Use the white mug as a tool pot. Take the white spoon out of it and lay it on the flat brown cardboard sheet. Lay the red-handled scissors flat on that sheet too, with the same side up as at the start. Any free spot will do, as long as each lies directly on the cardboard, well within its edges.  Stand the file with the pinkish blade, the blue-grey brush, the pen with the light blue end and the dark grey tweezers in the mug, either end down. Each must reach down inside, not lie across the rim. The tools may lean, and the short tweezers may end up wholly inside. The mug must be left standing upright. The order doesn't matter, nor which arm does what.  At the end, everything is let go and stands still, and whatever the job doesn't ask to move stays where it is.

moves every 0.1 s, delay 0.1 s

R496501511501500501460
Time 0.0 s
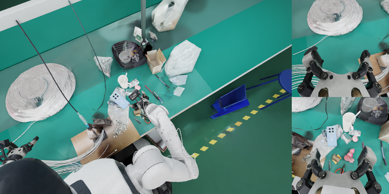C572 R482715319441557558571501571121e554693215 L321710253478556580596499527121e385703150

R492502523502499502460
R488503532503499502460
R487503535503499502460
R489502529503499502460
R489502529503499502463
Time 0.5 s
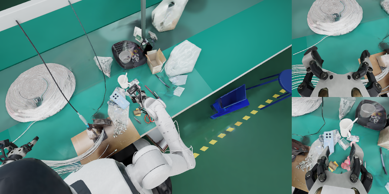C572 R478717332439553559570501572057e552696225 L321710253478556580596499527121e385703150

R488503532503499503479
R489502530503499502491
R489503530502499502500
R489502529502499502500
R490502527503500502500
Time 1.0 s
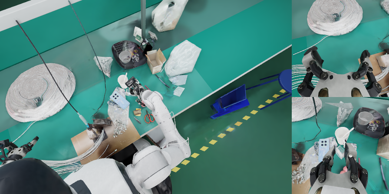C572 R473719346436548560569501573028e547698237 L321710253478556580596499527121e385703150

R492501519
R494502514
R495501513501499501500
R495500512
R497500510501500501500
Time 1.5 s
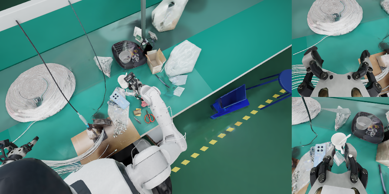C572 R469719355434545561568500573028e543699245 L321710253478556580596499527121e385703150

R497500508
R497501507
R497501506
R497500506501499501500
R497500506
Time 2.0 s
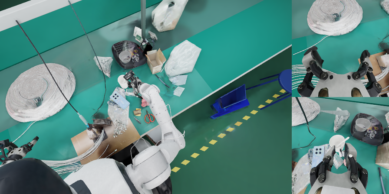C572 R468720358434543561568500573028e542699248 L321710253478556580596499527121e385703150

R498501504
R499500502
hold
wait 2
R499503506496501505500
R500506512492501511500
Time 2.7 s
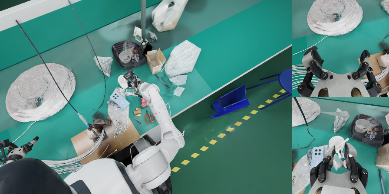C572 R468720360433542561568502574028e540699250 L321710253478556580596499527121e385703150

R500507515490501514500
R501506516490501514500
R501506516489501513500
R501507517489502513500
R500506517490502514500
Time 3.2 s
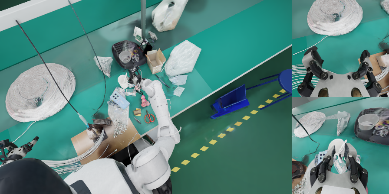C572 R467724367424536554565530570028e535699256 L321710253478556580596499527121e385703150

R500507516490501514500
R496507513492501510500
R491507511495501505500
R487506508498500503500
R487506507
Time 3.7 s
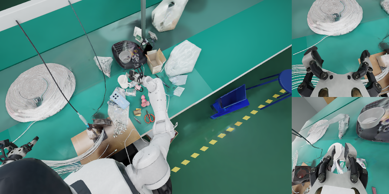C572 R465727373420530551559549564028e528698263 L321710253478556580596499527121e385703150

R491504504
R494502502
R498500501500500500472
R498500500500500500472
R499500499500500500484
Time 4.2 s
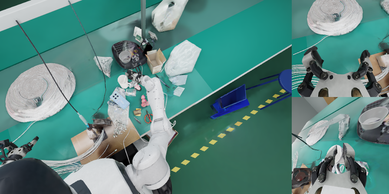C572 R463728375419529551559549564010e525698265 L321710253478556580596499527121e385703150

hold
hold
hold
R501492501
R502482503
R505468506
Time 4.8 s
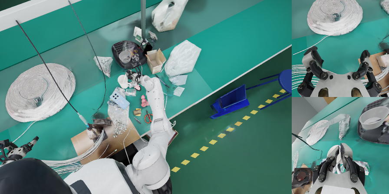C572 R462727375419530551559550564004e525698265 L321710253478556580596499527121e385703150

R506460506
R505453506
R504452505
R504454505
R504458504
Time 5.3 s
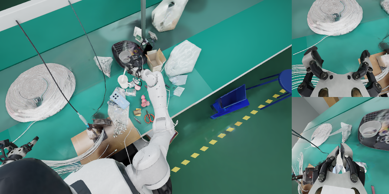C572 R464708377419530551559550564004e528695267 L321710253478556580596499527121e385703150

R502475503
R501489502
hold
hold
R501502493494501494497
R502506486489502488497
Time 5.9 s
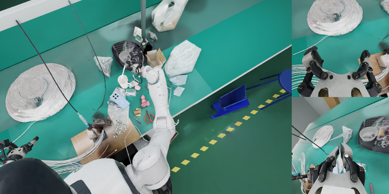C572 R465700377420532551560550563004e529694269 L321710253478556580596499527121e385703150

R501505482489502486497
R501507481489502485497
R501507481488502485497
R501506482488502486497
R501505483489502486497
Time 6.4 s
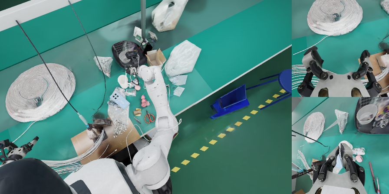C572 R467704368434561544575546548004e532690271 L321710253478556580596499527121e385703150

R501506483489501486497
R500505483488501486497e510476518
R501505484488502485497e511472520
R504506484488502484497
R502507484488502485498
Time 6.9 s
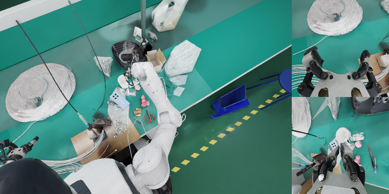C572 R468708359455584529587535535004e535680278 L321710253478556580596499527121e385703150

R501506484488502486498
R503506484488502485498
R507506485489502484498
R507505486489503484498
R506506482488504485498
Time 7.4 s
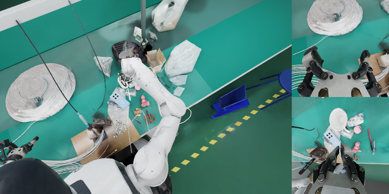C572 R468712349478597509595519524004e535663288 L321710253478556580596499527121e385703150

R506506479489506485498
R505509475491509488498
R503510471493510492498
R502510474494508495498
R502511473496509497498
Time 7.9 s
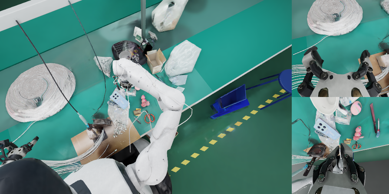C572 R469717336497600492600504508003e532647293 L321710253478556580596499527121e385703150

R503512470498513499498
R501509479499508499498e497434501
R509506482500511497498e492428500
R515509477500517496498e494434495
R515512469500520497498e498448493
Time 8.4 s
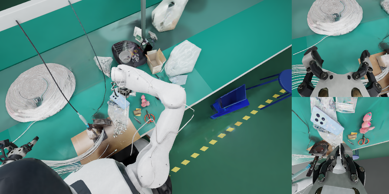C572 R466721324495599487600505497003e533635293 L321710253478556580596499527121e385703150

R514513468500519497498e502464492
R512514464499518497498e506479493
R508514462498516498498
R503511468498512500498
R501511469499512501498
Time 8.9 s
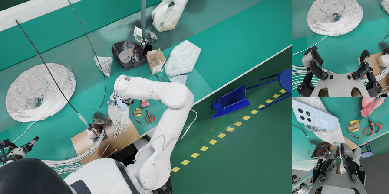C572 R469728309493599487595502468003e535623291 L321710253478556580596499527121e385703150

R499513466499513501498e503494497
R500512467498511500498e496488499
R504511470499511499498
R502512468499513500498
R502512468497512500498
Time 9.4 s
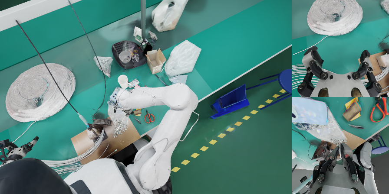C572 R469733294489599488584503446003e537623290 L321710253478556580596499527121e385703150

R502512467497512500498
R501514466498513500498e502506501
R502513466498511500498
R503512466498512500498
R502513464498514500498
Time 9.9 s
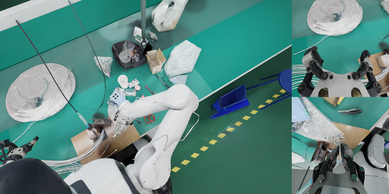C572 R468739279485598489570503429003e538626290 L321710253478556580596499527121e385703150

R503513466497511500498
R502516467497510500498
R501518470498511500498
R502515473498507500498
R502516482498504500498
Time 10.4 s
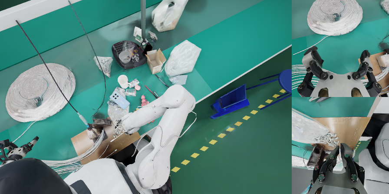C572 R468747263481598490552501415003e536633292 L321710253478556580596499527121e385703150

R501517489
R501517491499502499498
R500510494e498512501
R500508496e500510500
R499509499
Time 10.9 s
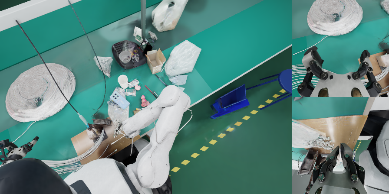C572 R469753260482598489550500413003e533638293 L321710253478556580596499527121e385703150

R500509499
R500507499
R499506499
R499506499
R499506499
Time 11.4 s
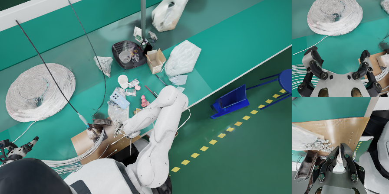C572 R469757259482598489549500413003e532641294 L321710253478556580596499527121e385703150

R500507499
R499504499
hold
hold
hold
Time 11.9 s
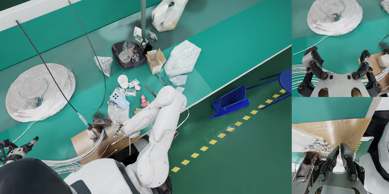C572 R469759259482598489549500413003e531642294 L321710253478556580596499527121e385703150

hold
R500500500500500500515
R500500500500500500515
R500500500500500500512
hold
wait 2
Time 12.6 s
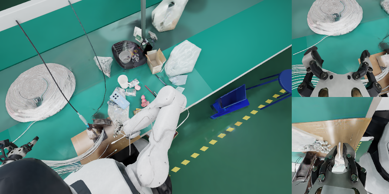C572 R469759259482598489550500413017e531642294 L321710253478556580596499527121e385703150

hold
R500488501
R499476501501500501500
R505475506502493501540
R512479510503486500540
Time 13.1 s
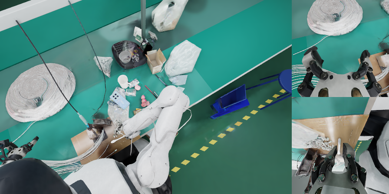C572 R469753259482598490552501414023e534639293 L321710253478556580596499527121e385703150

R516486516504483499540
R516491516504482499540e520490489
R517493516503482499539e520493488
R517494516503483499525
R517495517504483499510
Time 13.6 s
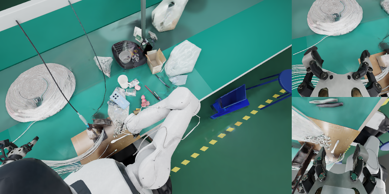C572 R477747265487599489577503436093e543633288 L321710253478556580596499527121e385703150

R518496516504482499500
R519497516503482499500
R520499517503482499500e514495489
R520501518503482499500e509493492
R521503517503482499500
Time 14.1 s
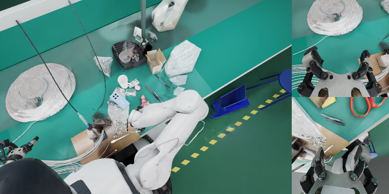C572 R486746272492599491594505467098e548628284 L321710253478556580596499527121e385703150

R522505518503482498500
R523506517503482498500
R523507518504481498500e486480505
R525507517503482498500e483481506
R517504511502489498500
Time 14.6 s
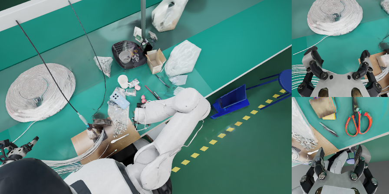C572 R497749281495600495600505501098e546622284 L321710253478556580596499527121e385703150

R515503510502491498500
R513504510502488499500
R516505511502489498500
R511503506501494499500
R509502504500495499500
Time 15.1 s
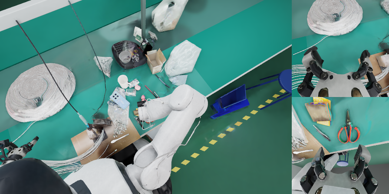C572 R503751286498600498598503520098e541618286 L321710253478556580596499527121e385703150

R508502505501494499500
R508502506501495499500
R508502503500496499500
R507502503500496499500
R507502503501496499500
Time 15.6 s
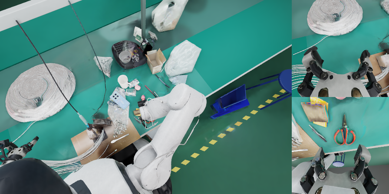C572 R506752288498600499596502529098e539616286 L321710253478556580596499527121e385703150

R507502503501496499500
R506502503500496499500
R505501501
R503501500
hold
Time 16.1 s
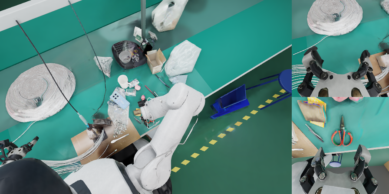C572 R508752290499600500594501534098e538616287 L321710253478556580596499527121e385703150

hold
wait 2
R502512502500498500500
R503525503500497500500
R503525500
R501519498
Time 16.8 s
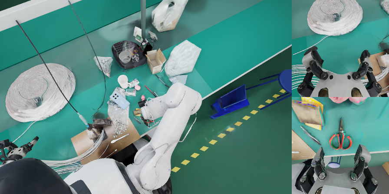C572 R509758291499600500593501537098e537620289 L321710253478556580596499527121e385703150

R500512499
R500508499
R500504499
R500502499
R500501500500500501472
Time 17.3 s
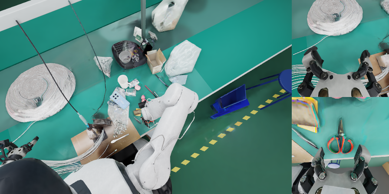C572 R509763290500600499593501537098e536625291 L321710253478556580596499527121e385703150

R499501500500500501472
R501501500500500500481
R501500500500500500495
R500500500500500500495
R500500500500500500495
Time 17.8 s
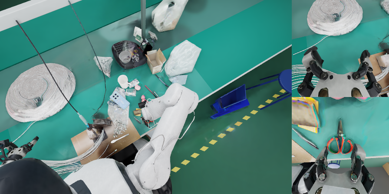C572 R509763290499600499593501537076e536625290 L321710253478556580596499527121e385703150

R500497500500500500505
R500493500
R500487500
R500483500
R499476501
R499472501
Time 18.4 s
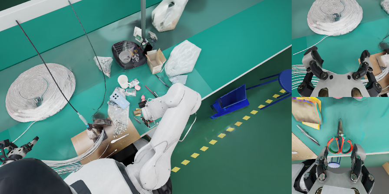C572 R509758290499600499593501537076e537621289 L321710253478556580596499527121e385703150

R499481502
R499493502
hold
hold
hold
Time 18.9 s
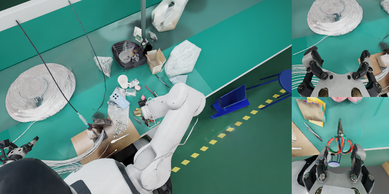C572 R509752290499600500593501537076e537615287 L321710253478556580596499527121e385703150

R489498490500495500500
R478497480500489500500
R471497473500486500500
R471498473500486500500
R472498474499487500500
R473498474499486500500
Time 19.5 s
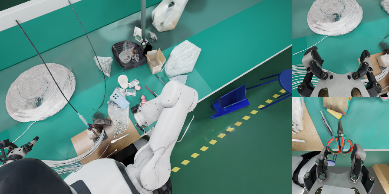C572 R499751280500600500584500554076e531616290 L321710253478556580596499527121e385703150

R472498474500486501500
R472498474500487501500e481510509
R473498473499487500500
R471497473499486501500
R472497474499486501500
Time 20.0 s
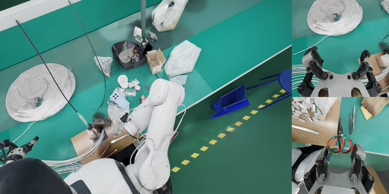C572 R486750269500600500570500571076e520620294 L321710253478556580596499527121e385703150

R473498474499487500500
R472498473500487500500
R472498473500486501500
R472498473499487501500
R471498474499488500500
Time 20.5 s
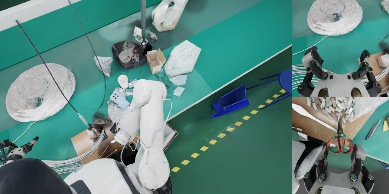C572 R473748256500600500552500586076e503625297 L321710253478556580596499527121e385703150

R470498474500488500500e454504494
R481498484500493500500e465497493
R480499486500493501500
R474499484500493501500
R468498477500491500500
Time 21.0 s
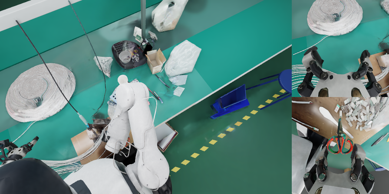C572 R461748247500600500538500592076e486626294 L321710253478556580596499527121e385703150

R480499485500494500500e468495486
R479499486500495501500e469492484
R474499487501495500500
R466499481500494501500
R479500487500496501500
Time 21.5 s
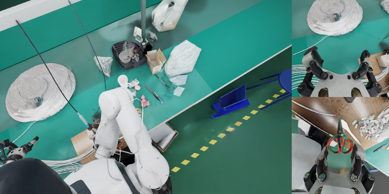C572 R449747238501600500528500596075e471626287 L321710253478556580596499527121e385703150

R479500487500497500500e476494482
R473500484500497500500e472493477
R464499483501496501500
R479499489
R478499489500498501500
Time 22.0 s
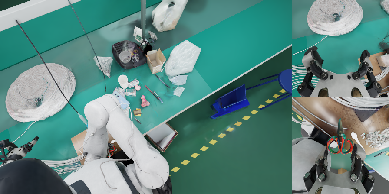C572 R436747231501600500523500597075e459625279 L321710253478556580596499527121e385703150

R472500487
R464500483499498501500
R478500489
R476501493
R469502495
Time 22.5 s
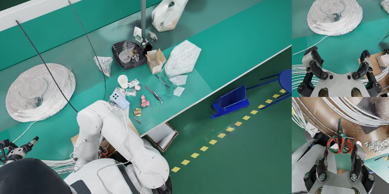C572 R425747226501600499521501598075e453627273 L321710253478556580596499527121e385703150

R460501494500501501500
R461502500501503501500e492517493
R462503505500504501500e495520498
R463504507499506500500
R464505513500507501500
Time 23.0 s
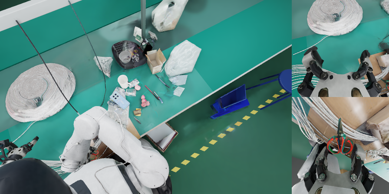C572 R407748226501600500525500597075e448633268 L321710253478556580596499527121e385703150

R467506517500508501500
R469506520500508500500e499521500
R480503512500505500500e501519503
R481506509499505501500
R478508512500505500500
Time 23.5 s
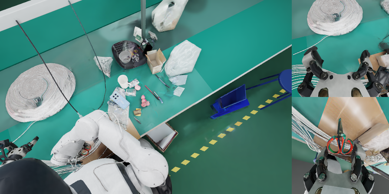C572 R393751234500600499535500593075e446640266 L321710253478556580596499527121e385703150

R480508514501505500500
R486511509500503500500e500522498
R490514507500502500500e502525500
R493513502499503500500
R496511501
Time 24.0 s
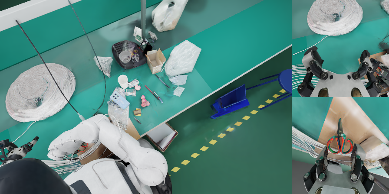C572 R385756239500600500541500591075e445648263 L321710253478556580596499527121e385703150

R497510501
R499509501
R499507501e504514502
R499506501e505515503
R499506498
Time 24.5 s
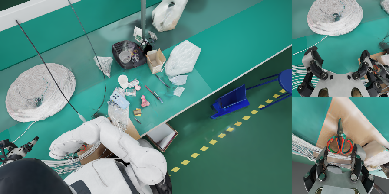C572 R384760240500600501541499591075e445653262 L321710253478556580596499527121e385703150

R499504499
R499504500
R499505500
R500504500e503508501
Re503506503
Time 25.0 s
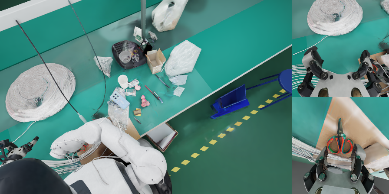C572 R384762240500600500541500591075e446657262 L321710253478556580596499527121e385703150

R500500498
hold
hold
hold
R500500500500500500515
R500500500500500500515
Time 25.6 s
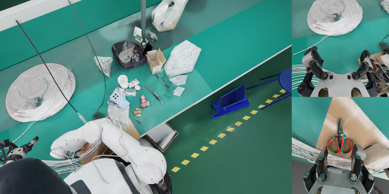C572 R384762240500600500542500591077e446658262 L321710253478556580596499527121e385703150

R500500500500500500512
hold
hold
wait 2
R500489500
R500477500
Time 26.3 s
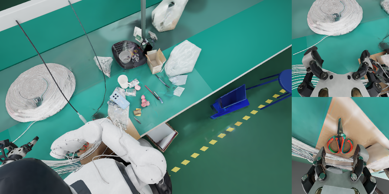C572 R384762240501600500542500591090e447657263 L321710253478556580596499527121e385703150

R504466495
R510462491499500501500e511481522
R519472484499497501460e514488522
R526485480499494501460
R530492478499492500460
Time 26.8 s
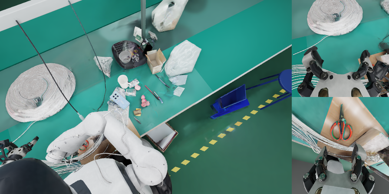C572 R390748235500600500540500592069e450650270 L321710253478556580596499527121e385703150

R530495481500492500460
R530498482500491500471
R532500481500491500485
R520500490500495500500
R522501494500496500500
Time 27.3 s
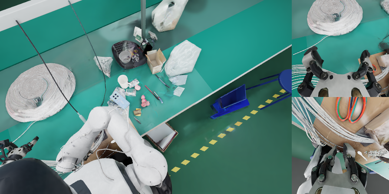C572 R405747226500600499527501596019e455649276 L321710253478556580596499527121e385703150

R530501496500495501500
R538502494500494500500e511494512
R538502500500497499500e510486511
R537501508
R537500513
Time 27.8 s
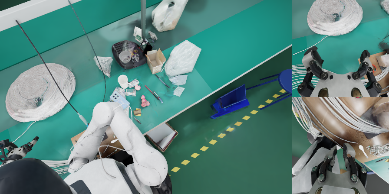C572 R420747224500600499521501598019e460647281 L321710253478556580596499527121e385703150

R537500514
R535500517501501500500
R535501519500503500500e522487515
R522500512
R521500513501502499500
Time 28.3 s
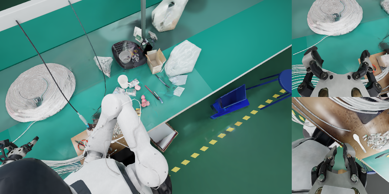C572 R436747231499600499523501597019e470641289 L321710253478556580596499527121e385703150

R526500516501502500500
R534501520500503499500e521481510
R520500513e507479503
R519499518501503499500
R524500521501503500500
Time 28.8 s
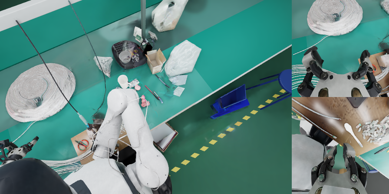C572 R448747237500600498527502596019e478635293 L321710253478556580596499527121e385703150

R531500525501504500500
R529500526501505500500e521475504
R527499528500506500500e520473501
R526499532501506499500
R523499534501507499500
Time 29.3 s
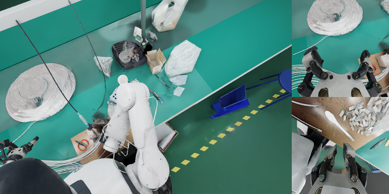C572 R461747249499600498534502594019e490626295 L321710253478556580596499527121e385703150

R521499534501508499500
R519499536501508500500
R517501537501508500500
R517502538501508500500
R516503537501508500500
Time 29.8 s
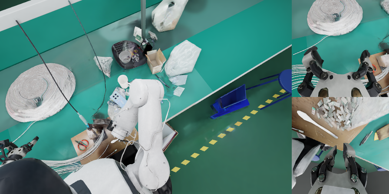C572 R470747265499600498546502589019e503619295 L321710253478556580596499527121e385703150

R515504537501508499500
R512506536501508499500
R510506533501507500500
R508504525501505500500e514503500
R506504520501504500500e512504500
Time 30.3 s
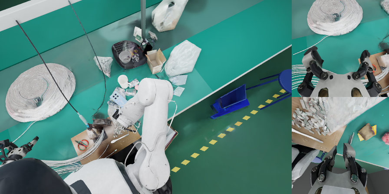C572 R476750281500600499556501583019e510617295 L321710253478556580596499527121e385703150

R504504516500504500500
R504504514500503500500
R504504512500503500500
R504503509
R504502507
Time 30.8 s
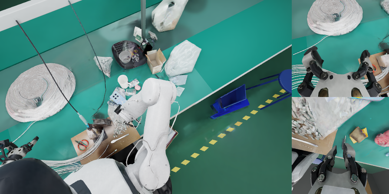C572 R477751288499600499560501580019e514618295 L321710253478556580596499527121e385703150

R503502506500502499500
R502502506
R502502506
R501502506500501501500
R502502504
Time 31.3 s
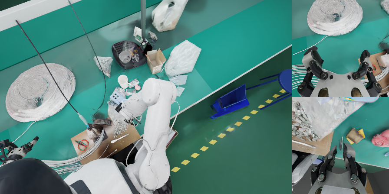C572 R478752291500600499562501578019e514619295 L321710253478556580596499527121e385703150

R502501502
hold
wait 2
R500513500500501499500
R499526500501502499500
R500526497
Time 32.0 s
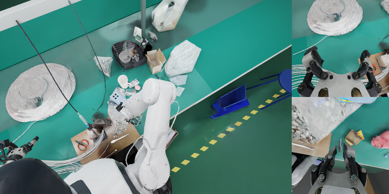C572 R479756292500600500563500577019e514621296 L321710253478556580596499527121e385703150

R500519497
R499511499
R499507499
R499504499
R499503499
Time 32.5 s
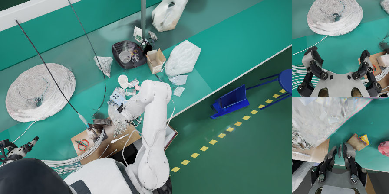C572 R479763292500600500564500577019e511628298 L321710253478556580596499527121e385703150

R498501500500500500481
R498500500500500500481
R498500500500500500491
hold
hold
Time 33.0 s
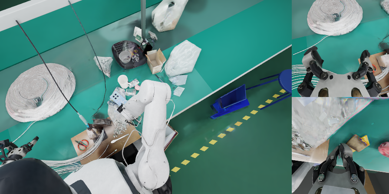C572 R479764292501600500564500577003e511628298 L321710253478556580596499527121e385703150

hold
R500496500
R500492500
R500485500e511490497
R501481501e514488496
R499473501
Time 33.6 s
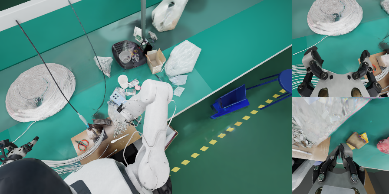C572 R479760291501600499564500577003e512626297 L321710253478556580596499527121e385703150

R499467502
R500478502
R500492503
hold
hold
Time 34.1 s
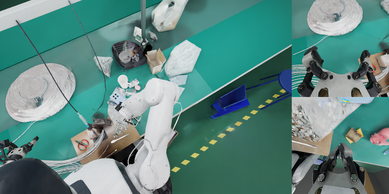C572 R478750291500600500564500577003e517618295 L321710253478556580596499527121e385703150

hold
R497494513503502503498
R493487527507505505498
R494489523506504504498
R494489523507504505498
R493486528508505506498
R491483533509505506498
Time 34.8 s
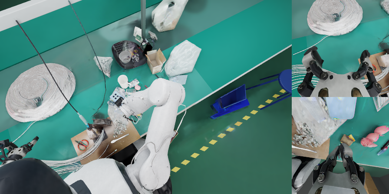C572 R476746302493599510569498572003e522616293 L321710253478556580596499527121e385703150

R494488523507504504498e515501496
R494488523507504505498e516503496
R491486527508505507498
R489482534510505507498
R493488523506504504498
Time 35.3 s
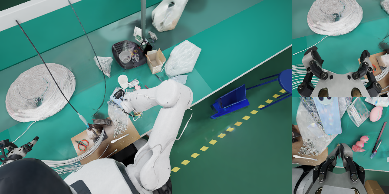C572 R472739315485596524575495566003e529616291 L321710253478556580596499527121e385703150

R493488524506504505498
R491485529508505506498
R490482535510506507498
R492487523507504505498e511507498
R494488523506504505498e511509499
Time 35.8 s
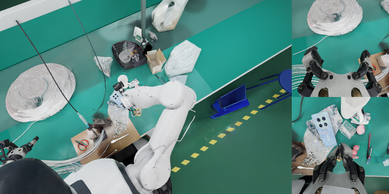C572 R468732329479590538581494559003e532617290 L321710253478556580596499527121e385703150

R491486527507505506498
R491483534510506506498
R493489522507504504498
R494490521506504505498
R492487527507505506498
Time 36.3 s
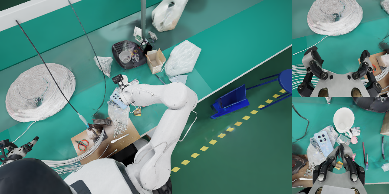C572 R465726342475582551585494552003e535620290 L321710253478556580596499527121e385703150

R491483534509506507498
R493489522506503504498e503511502
R493492522506504504498e501513503
R489492528508505506498
R487490534509506507498
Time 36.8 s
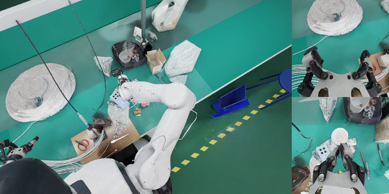C572 R461719355472572563590496544003e535624291 L321710253478556580596499527121e385703150

R491495521506504504498
R489503521506503504498
R485509526507504505498
R489508519505503503498
R494517507
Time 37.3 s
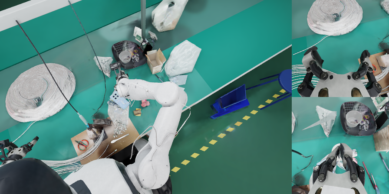C572 R455719369472561574593499536003e528631295 L321710253478556580596499527121e385703150

R497525503501501501498e493522504
R499529500e495524503
R500526497
R500520498
R499511498
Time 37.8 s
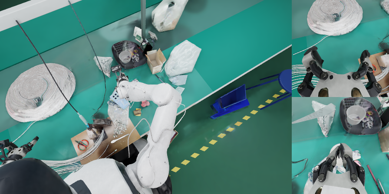C572 R454729370472559575594500535003e525639296 L321710253478556580596499527121e385703150

R500508499
R499508500
R499510499
R499508499
R499506499
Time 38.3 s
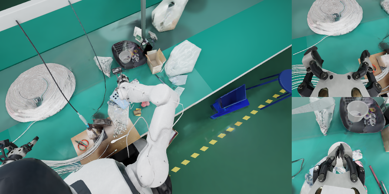C572 R454734369472560575594500535003e523642297 L321710253478556580596499527121e385703150

R499506499
R499506499
R499506499
R499504500
R499502499
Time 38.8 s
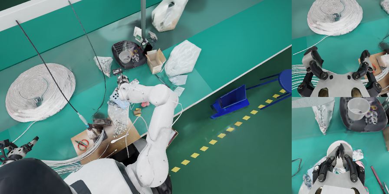C572 R454737369472559575594500535003e522643297 L321710253478556580596499527121e385703150

hold
hold
hold
R499500500500500500514
R500500500500500500508
R500501500500500500506
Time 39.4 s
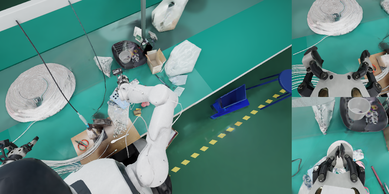C572 R454737369472559575594500535008e522643297 L321710253478556580596499527121e385703150

hold
hold
hold
R500490498
R499481496
R503469492
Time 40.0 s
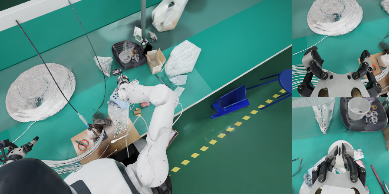C572 R454735368472560575594500535011e524642296 L321710253478556580596499527121e385703150

R508464487499499500500
R519481489493496497513
R529500492489494493513
R525504498493496494509e517494493
R523506498493496495500e514497494
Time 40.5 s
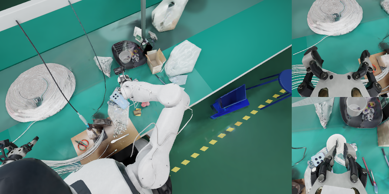C572 R462728363472569567591498541023e533633293 L321710253478556580596499527121e385703150

R526513495488495494500
R524510500492497495500
R524508501493497494500
R529513496489494492500
R524509500492496494500
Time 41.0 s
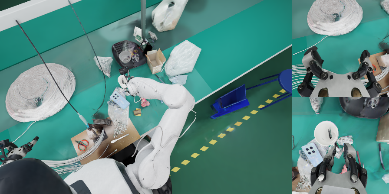C572 R473734360474582551587497549024e537631291 L321710253478556580596499527121e385703150

R524509501493497494500
R528514496489495493500e502503499
R524510499492496494500e503504499
R524511500492497495500
R527515496489495493500
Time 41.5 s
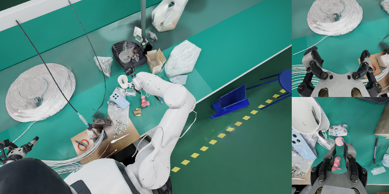C572 R485740358480592534583497556024e537631291 L321710253478556580596499527121e385703150

R525513498492496494500
R523514498493496494500
R525516497491496494500
R526516497492496493500
R516510499496498496500
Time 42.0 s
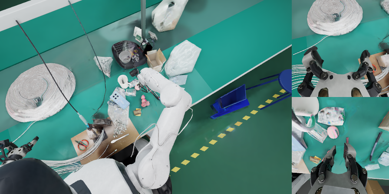C572 R497747356487598517578499563024e533633293 L321710253478556580596499527121e385703150

R512508498496498497500
R512509498495498497500
R512509499496498497500
R510507499497499497500
R508506499498499498500
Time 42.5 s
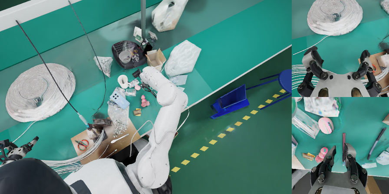C572 R503751355492599509575500566024e530636295 L321710253478556580596499527121e385703150

R506505499498499499500
R506504499498499498500
R505504499
R504504499498499499500e501506500
R505504499
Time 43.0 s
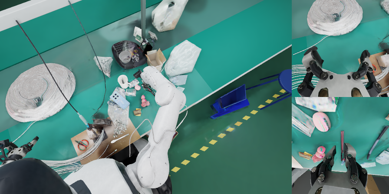C572 R505753354494600506574500567024e529638295 L321710253478556580596499527121e385703150

R503502501
R502501500
hold
hold
R502511502500499499500
R503522504500498498500
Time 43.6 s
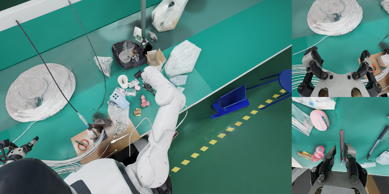C572 R506755355494600505574501567024e528640295 L321710253478556580596499527121e385703150

R502522501
R501517500
R500510500
R499507500
R499504500
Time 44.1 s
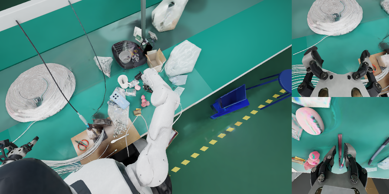C572 R507763355496600505573500568024e524646296 L321710253478556580596499527121e385703150

R499503500
R499502500
R498501500
R498500500500500501477
R498500501500500501477
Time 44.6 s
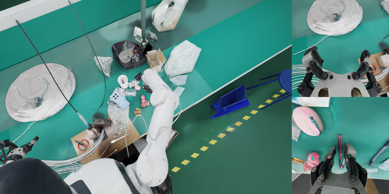C572 R507764355496600505573500568019e524647296 L321710253478556580596499527121e385703150

R499500501500500500487
R500500500500500500491
R500500500500500500491
R500500500500500500491
R500496501
R500492501
R501485501
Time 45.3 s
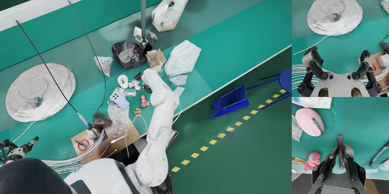C572 R507763355496600504573500568010e524647296 L321710253478556580596499527121e385703150

R501481500
R501473501
R500467501e520483494
R500478502e515491495
R496492501
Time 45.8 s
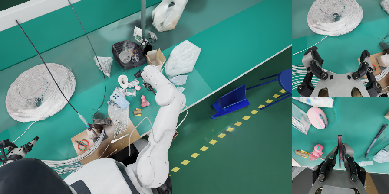C572 R507752355497600504573500568010e530640295 L321710253478556580596499527121e385703150

hold
hold
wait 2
R491488504506501504491
R481476507512502508491
R474468507515503511491
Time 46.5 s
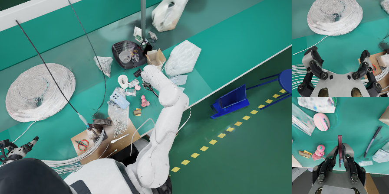C572 R505748356493599511574498567010e534638293 L321710253478556580596499527121e385703150

R472466506516503512491
R472466506516503512491
R472466506516503512491
R472467506516503512491e526508482
R472466507516503512491e522511484
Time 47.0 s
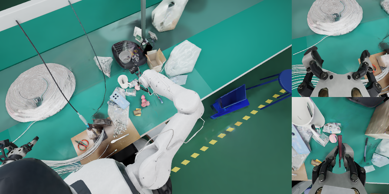C572 R492732361476589540579494561010e548634285 L321710253478556580596499527121e385703150

R472467506516503512491
R472468505516502511491
R472467506516502511491
R473467506515503511491
R473468505515503511491
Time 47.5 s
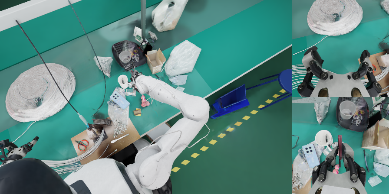C572 R478715366463566565584492554010e555637280 L321710253478556580596499527121e385703150

R473470505515502511491
R472473506516502511491
R471476506516503511491e489509510
R469487507515503510491e481512516
R468496508514503511491
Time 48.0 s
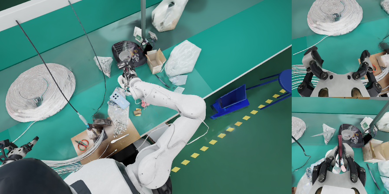C572 R465698371458535584588494547010e552639282 L321710253478556580596499527121e385703150

R477518505509501507491
R487535502505500503491
R496531501
R498529499
R499526500
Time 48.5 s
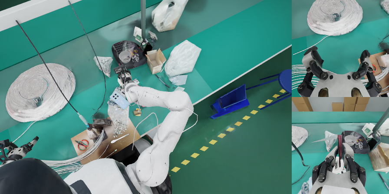C572 R457706373457519588589497545010e541646289 L321710253478556580596499527121e385703150

R500529499
R500518499
R500514499e497512499
R499514500e497512499
R500516499
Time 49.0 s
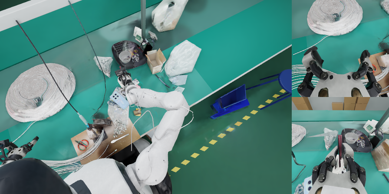C572 R456716373457519588589496545010e538651290 L321710253478556580596499527121e385703150

R500513499
R500510500
R500509500
R500508500
R500508499
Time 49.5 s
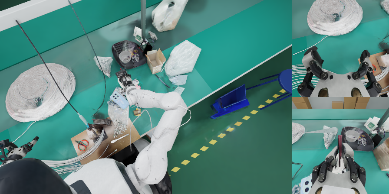C572 R456720373457519588589497545010e536654291 L321710253478556580596499527121e385703150

R501508499
R501507499
R500504500
R500502500
hold
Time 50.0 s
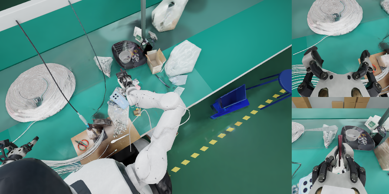C572 R457723373457520588589496545010e535655291 L321710253478556580596499527121e385703150

hold
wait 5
R500500500500500500520
R500500500500500500520
R500500500500500500516
hold
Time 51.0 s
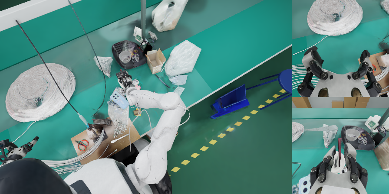C572 R457723373457520588589497545027e535655291 L321710253478556580596499527121e385703150

hold
hold
hold
R504495491
R508490482
R514481476499500500494
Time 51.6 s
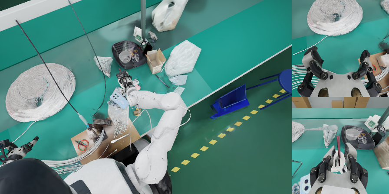C572 R458722371457520588590497544028e538654290 L321710253478556580596499527121e385703150

R518475474497500499494
R524490481491499495500
R528507487487497492500
R533516492486497490500
R533516493485498490500
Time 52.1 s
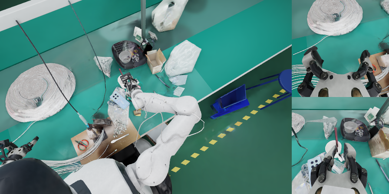C572 R468720360457537582588496548023e551647282 L321710253478556580596499527121e385703150

R520508497492499495500
R519507497492499495500e513500488
R525516493487498492500
R520510497492499495500
R520509498492499495500
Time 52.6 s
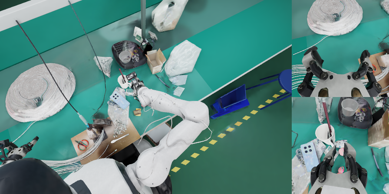C572 R480727357460559571585495552023e559645276 L321710253478556580596499527121e385703150

R525516493487498492500
R521509498492499494500
R520509498492499494500
R526516494487498492500
R521510498492499494500
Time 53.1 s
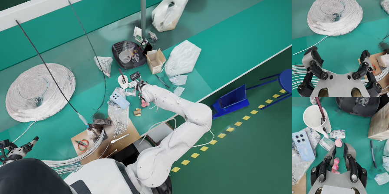C572 R490734354466575556583496556023e561644273 L321710253478556580596499527121e385703150

R521510498492499494500
R526516493487497492500
R520511498492499494500
R519511498492499494500
R525517492488498492500
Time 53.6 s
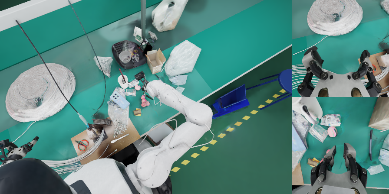C572 R501740351473587541580497559023e561644274 L321710253478556580596499527121e385703150

R521512496492499494500
R519512497492499494500
R520515494490498494500
R522515495490498494500
R514509497494499496500
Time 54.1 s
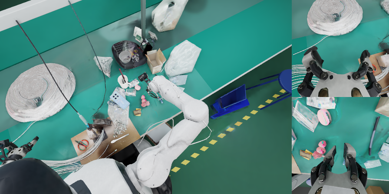C572 R511747348482595524578499563023e557644277 L321710253478556580596499527121e385703150

R511507498496500496500e498505502
R511508496495499497500e498506502
R511509496496499497500
R509507497497500497500
R507505498497500498500
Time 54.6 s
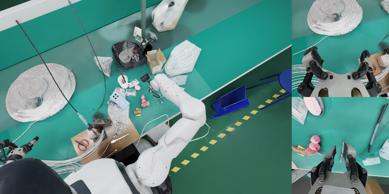C572 R517751347487598516577500564023e555645279 L321710253478556580596499527121e385703150

R507504498497499498500
R507504498497499498500
R505505498497500498500
R506505498498500498500
R505504497
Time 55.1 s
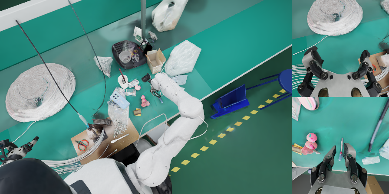C572 R519752346490599511577501564023e554646281 L321710253478556580596499527121e385703150

R504502498
R503501499
R502501499
R502501499
R502501499
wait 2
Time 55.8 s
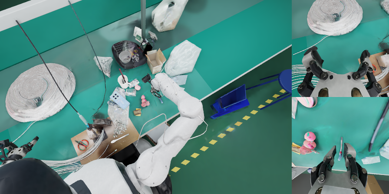C572 R520753346491599511576500564023e553646281 L321710253478556580596499527121e385703150

hold
R502513500499501500500
R505525500
R504525498
R502519498
R499511500
R500507500
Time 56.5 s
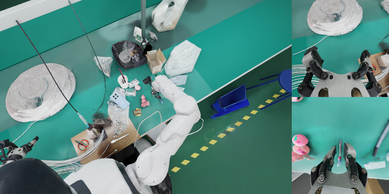C572 R521762346491599510577501564023e550649284 L321710253478556580596499527121e385703150

R499504500
R499503500
R498501500499500500477
R499500500499500500477
R498500500500500500488
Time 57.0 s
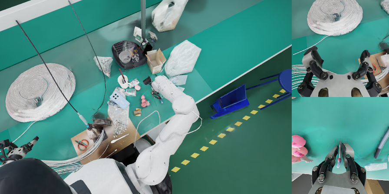C572 R522764345491599510577501564010e549649284 L321710253478556580596499527121e385703150

R499500501500500500493
R499500500500500500493
R499500500500500500493
R499496500
R500492500
R500485501
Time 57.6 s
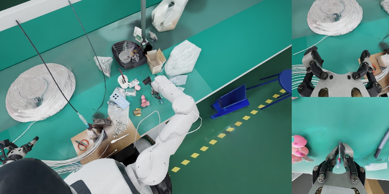C572 R521763345491599509577501564008e549649284 L321710253478556580596499527121e385703150

R500480502
R498472504
R498466504
R498477504
R498490503e505501495
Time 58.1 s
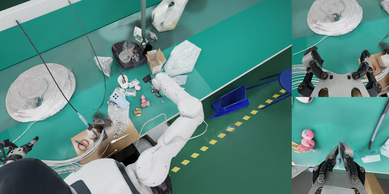C572 R522752345492599509577501564008e553646281 L321710253478556580596499527121e385703150

R500498501
hold
hold
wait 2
R488490506506501503493
R476480511512502507493
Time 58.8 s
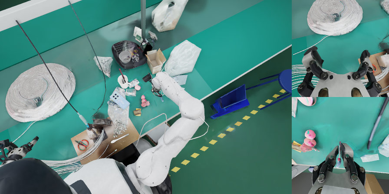C572 R521750346491599511577500563008e555646279 L321710253478556580596499527121e385703150

R465472513516501510493
R464470513517502510493
R463469513517502510493
R463469513517501510493
R463469513518501510493
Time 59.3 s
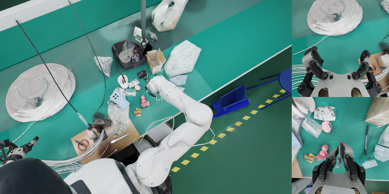C572 R505737353477589539580495559008e561645273 L321710253478556580596499527121e385703150

R463469513518502509493
R463470512517502509493
R463470512516501510493
R463471511516501510493
R463472511517501509493
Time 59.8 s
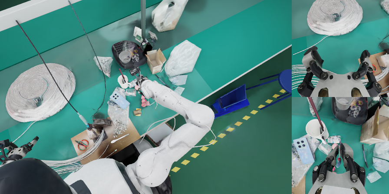C572 R487721361466567566584490553008e561645273 L321710253478556580596499527121e385703150

R462473510517501509493
R462473510516501509493
R463478508515501509493
R464482506514501508493e483514514
R473490504509501505493e486514511
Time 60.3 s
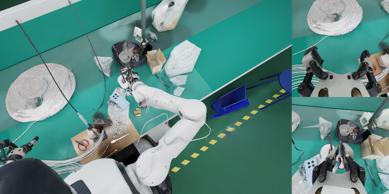C572 R470707368460538584588489547008e555647279 L321710253478556580596499527121e385703150

R471498502509501506493
R467501502511501506493
R466505498509500505493
R479519499505500503493
R488532499503500502493
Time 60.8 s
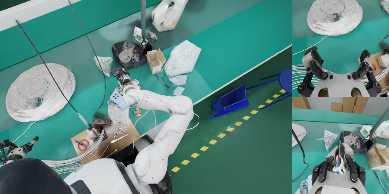C572 R455705369459518589589489543008e545655286 L321710253478556580596499527121e385703150

R495528499
R498527498
R500525500
R500528499
R499517499e496513497
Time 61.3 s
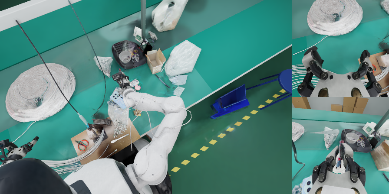C572 R453719369459516590590489543008e538662287 L321710253478556580596499527121e385703150

R500514499e497512497
R500514500
R500514499
R499511499
R499509499
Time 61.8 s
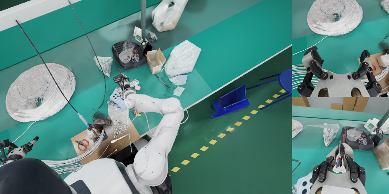C572 R453725369459516590590489543008e536666287 L321710253478556580596499527121e385703150

R499508500
R500506500
R500506500
R499506499
R499506499
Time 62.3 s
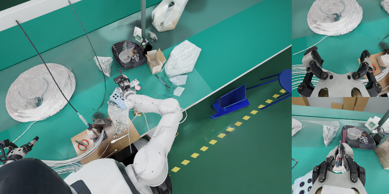C572 R453729369459516590590489543008e535668287 L321710253478556580596499527121e385703150

R499503499
hold
hold
hold
R499500500500501501522
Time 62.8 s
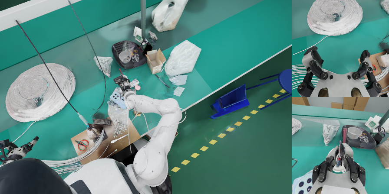C572 R453730369459516590590489543008e534669286 L321710253478556580596499527121e385703150

R499500500500500500522
R500501500500500500518
hold
hold
hold
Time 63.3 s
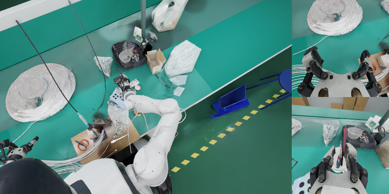C572 R453730369459516590590490543028e535668286 L321710253478556580596499527121e385703150

hold
R504494490
R508488480
R518482477497499499492
R526479477494499497492
R533489491493499495494
R532503502491498494500
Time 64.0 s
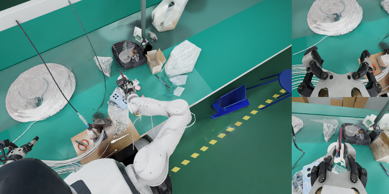C572 R461724361459522588589489544022e546662283 L321710253478556580596499527121e385703150

R536511508490499492500
R523505506494500495500
R522506506494499495500
R527511505491498494500
R538511509491499492500
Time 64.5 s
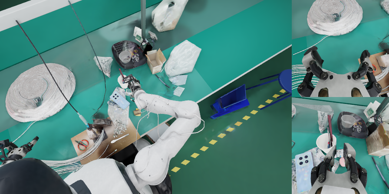C572 R474728362460540582587488549021e554654279 L321710253478556580596499527121e385703150

R524506507495500495500
R524506507494500495500
R528511506491498493500
R538511510491499492500
R524506507494500495500
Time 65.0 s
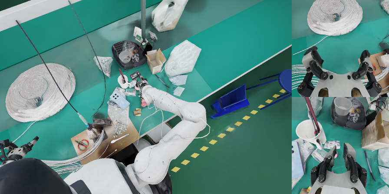C572 R489734365463557574584486553021e558650276 L321710253478556580596499527121e385703150

R524506507494500495500
R528510506491499494500e504501496
R538511510491500492500e503502496
R525507507494500495500
R524509506494499495500
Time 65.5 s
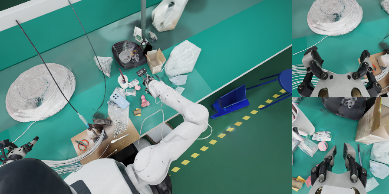C572 R503739368469570564581485556021e560650274 L321710253478556580596499527121e385703150

R529511506492498494500
R536512509491499492500
R524508508494500495500
R522509508494500495500
R527513506492499494500
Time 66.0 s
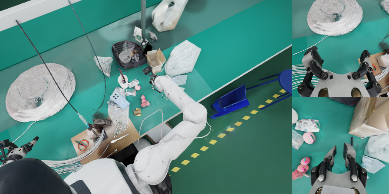C572 R516744371475581553579485560021e558651276 L321710253478556580596499527121e385703150

R531513508492499494500
R524510506494499495500
R519508505496500496500
R516508504496500496500
R514508503496500497500
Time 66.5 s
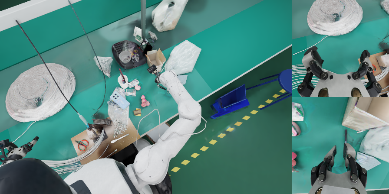C572 R528749373481588543576486563021e553653280 L321710253478556580596499527121e385703150

R510506503497499498500
R509505502498500498500
R508505501498500498500
R506505500
R506504500498500498500
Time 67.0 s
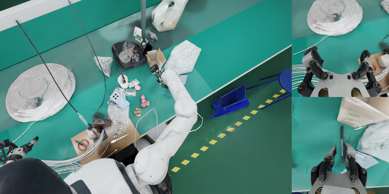C572 R532752374483591539576487564021e550655282 L321710253478556580596499527121e385703150

R506504500
R505504501498499499500
R504503501
R502502500
R501501499
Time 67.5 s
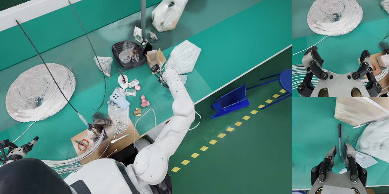C572 R535753375484592537575487565021e547656284 L321710253478556580596499527121e385703150

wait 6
R501513500
R501525500500498499500
R501525498
R502517499
R502510500
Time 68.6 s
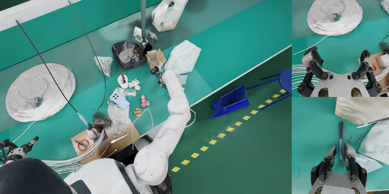C572 R535761374484592536574487566021e543660285 L321710253478556580596499527121e385703150

R501507500
R500504500
R500503500
R499502500
R499502500
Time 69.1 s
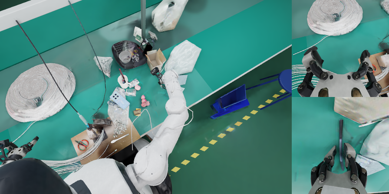C572 R535763374485592536574486566021e541662286 L321710253478556580596499527121e385703150

R500501501500500500479
R500501500500500500479
R499501500500500500490
R498501500500500500492
R498501499500500500492
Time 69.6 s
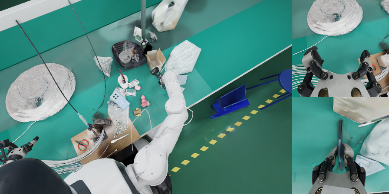C572 R536764375485592536574486566010e541662286 L321710253478556580596499527121e385703150

R498501499500500500492
R498496500
R498492500
R500485501
R503480502
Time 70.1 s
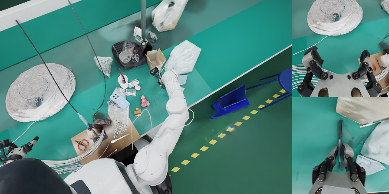C572 R535762374485592535574487566010e543661285 L321710253478556580596499527121e385703150

R502471503
R500464503
R500474504
R500489504
R501498502
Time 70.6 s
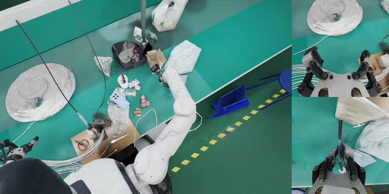C572 R535751374485592536574487566010e549654283 L321710253478556580596499527121e385703150

R502498502
R502498502
R502498502
R501498502
hold
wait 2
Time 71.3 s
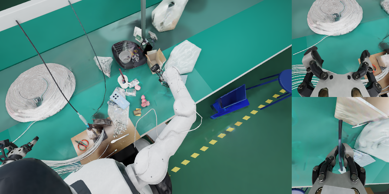C572 R535751374485592536574486566010e550654282 L321710253478556580596499527121e385703150

hold
R487491500504501504492
R473483500509502508492
R461476499512503512492
R457473498513503513492
R455472497514502513492
R455474496514502513492
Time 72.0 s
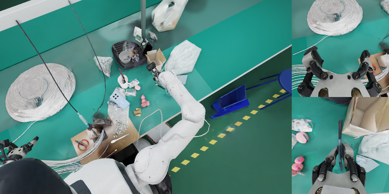C572 R520740376474580554580486559009e557650277 L321710253478556580596499527121e385703150

R456475495513503513492
R456474496513503513492
R456474496513502513492
R456474496513502513492
R457475496513503513492
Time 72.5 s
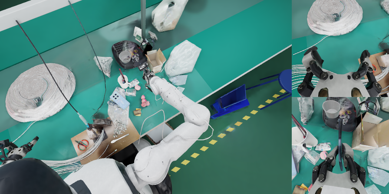C572 R498725376462555574585491551009e560649274 L321710253478556580596499527121e385703150

R455475496513503513492
R454476495513502512492
R454475495513502512492
R458481494511502511492e487520507
R462486493509502510492e486523507
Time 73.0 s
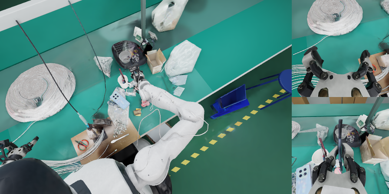C572 R477711376457525587590498545009e556654277 L321710253478556580596499527121e385703150

R467491492508502509492
R466495490507501508492
R464497489507501507492
R464499488507502507492
R477501491504501504492
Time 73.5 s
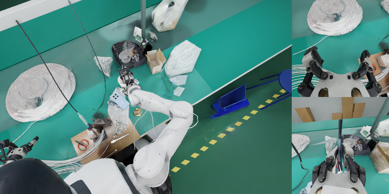C572 R459705372458505591591504542009e547664281 L321710253478556580596499527121e385703150

R481513492502501503492
R479520493504502504492
R480520491502500503492
R493524496e489519495
R501526500e491518494
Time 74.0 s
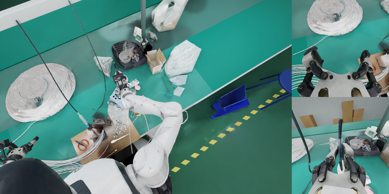C572 R449711369459496591591507541009e537673283 L321710253478556580596499527121e385703150

R501530498
R501517498
R500513499
R500514499
R500515499
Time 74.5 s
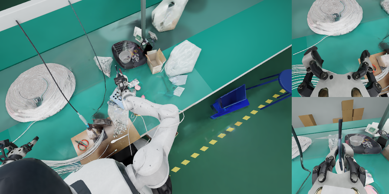C572 R449720369460497591591508541009e534678281 L321710253478556580596499527121e385703150

R500513499
R500510498
R500509498
R500509498
R500509498
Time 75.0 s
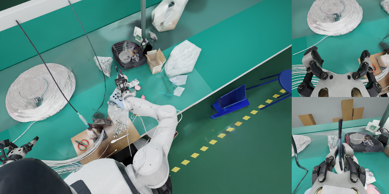C572 R449724369460497591591508540009e532680280 L321710253478556580596499527121e385703150

R499508498
R500507498
R500504498
R500503498
R499502498
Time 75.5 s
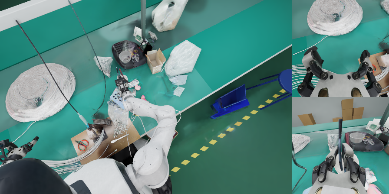C572 R449726369460497591591508540009e531681280 L321710253478556580596499527121e385703150

R499502498
R500502499
hold
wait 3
R500500500500500501521
R500500500500500501521
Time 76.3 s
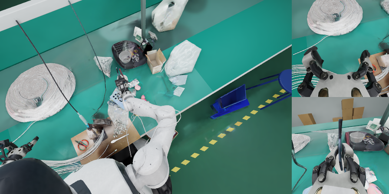C572 R449727368459497591591508541011e531681280 L321710253478556580596499527121e385703150

R500500500500500500517
hold
hold
hold
hold
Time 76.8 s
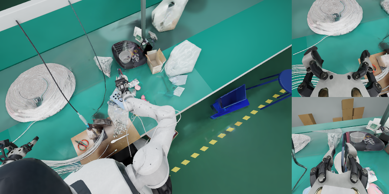C572 R449727368459497591591508541029e532681280 L321710253478556580596499527121e385703150

R504496491
R508493481
R513484471500500500531
R514476467500500500531
R515473465500500501521
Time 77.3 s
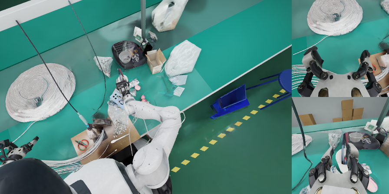C572 R453722360460496592591507540047e538679278 L321710253478556580596499527121e385703150

R515476463500500501505
R510488477
R503498492
hold
hold
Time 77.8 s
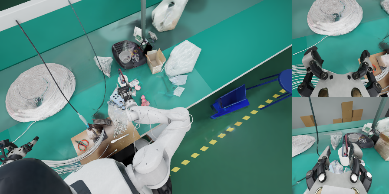C572 R457714349460496591591508540059e547673276 L321710253478556580596499527121e385703150

hold
hold
hold
hold
hold
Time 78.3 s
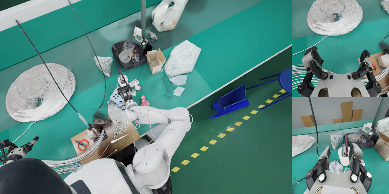C572 R457714349460496592591508540059e547673276 L321710253478556580596499527121e385703150

hold
hold
hold
hold
hold
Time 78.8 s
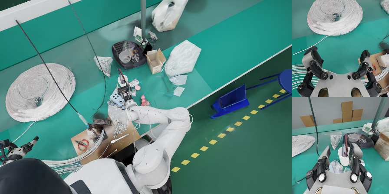C572 R457715349460496592591508540059e547674276 L321710253478556580596499527121e385703150

done
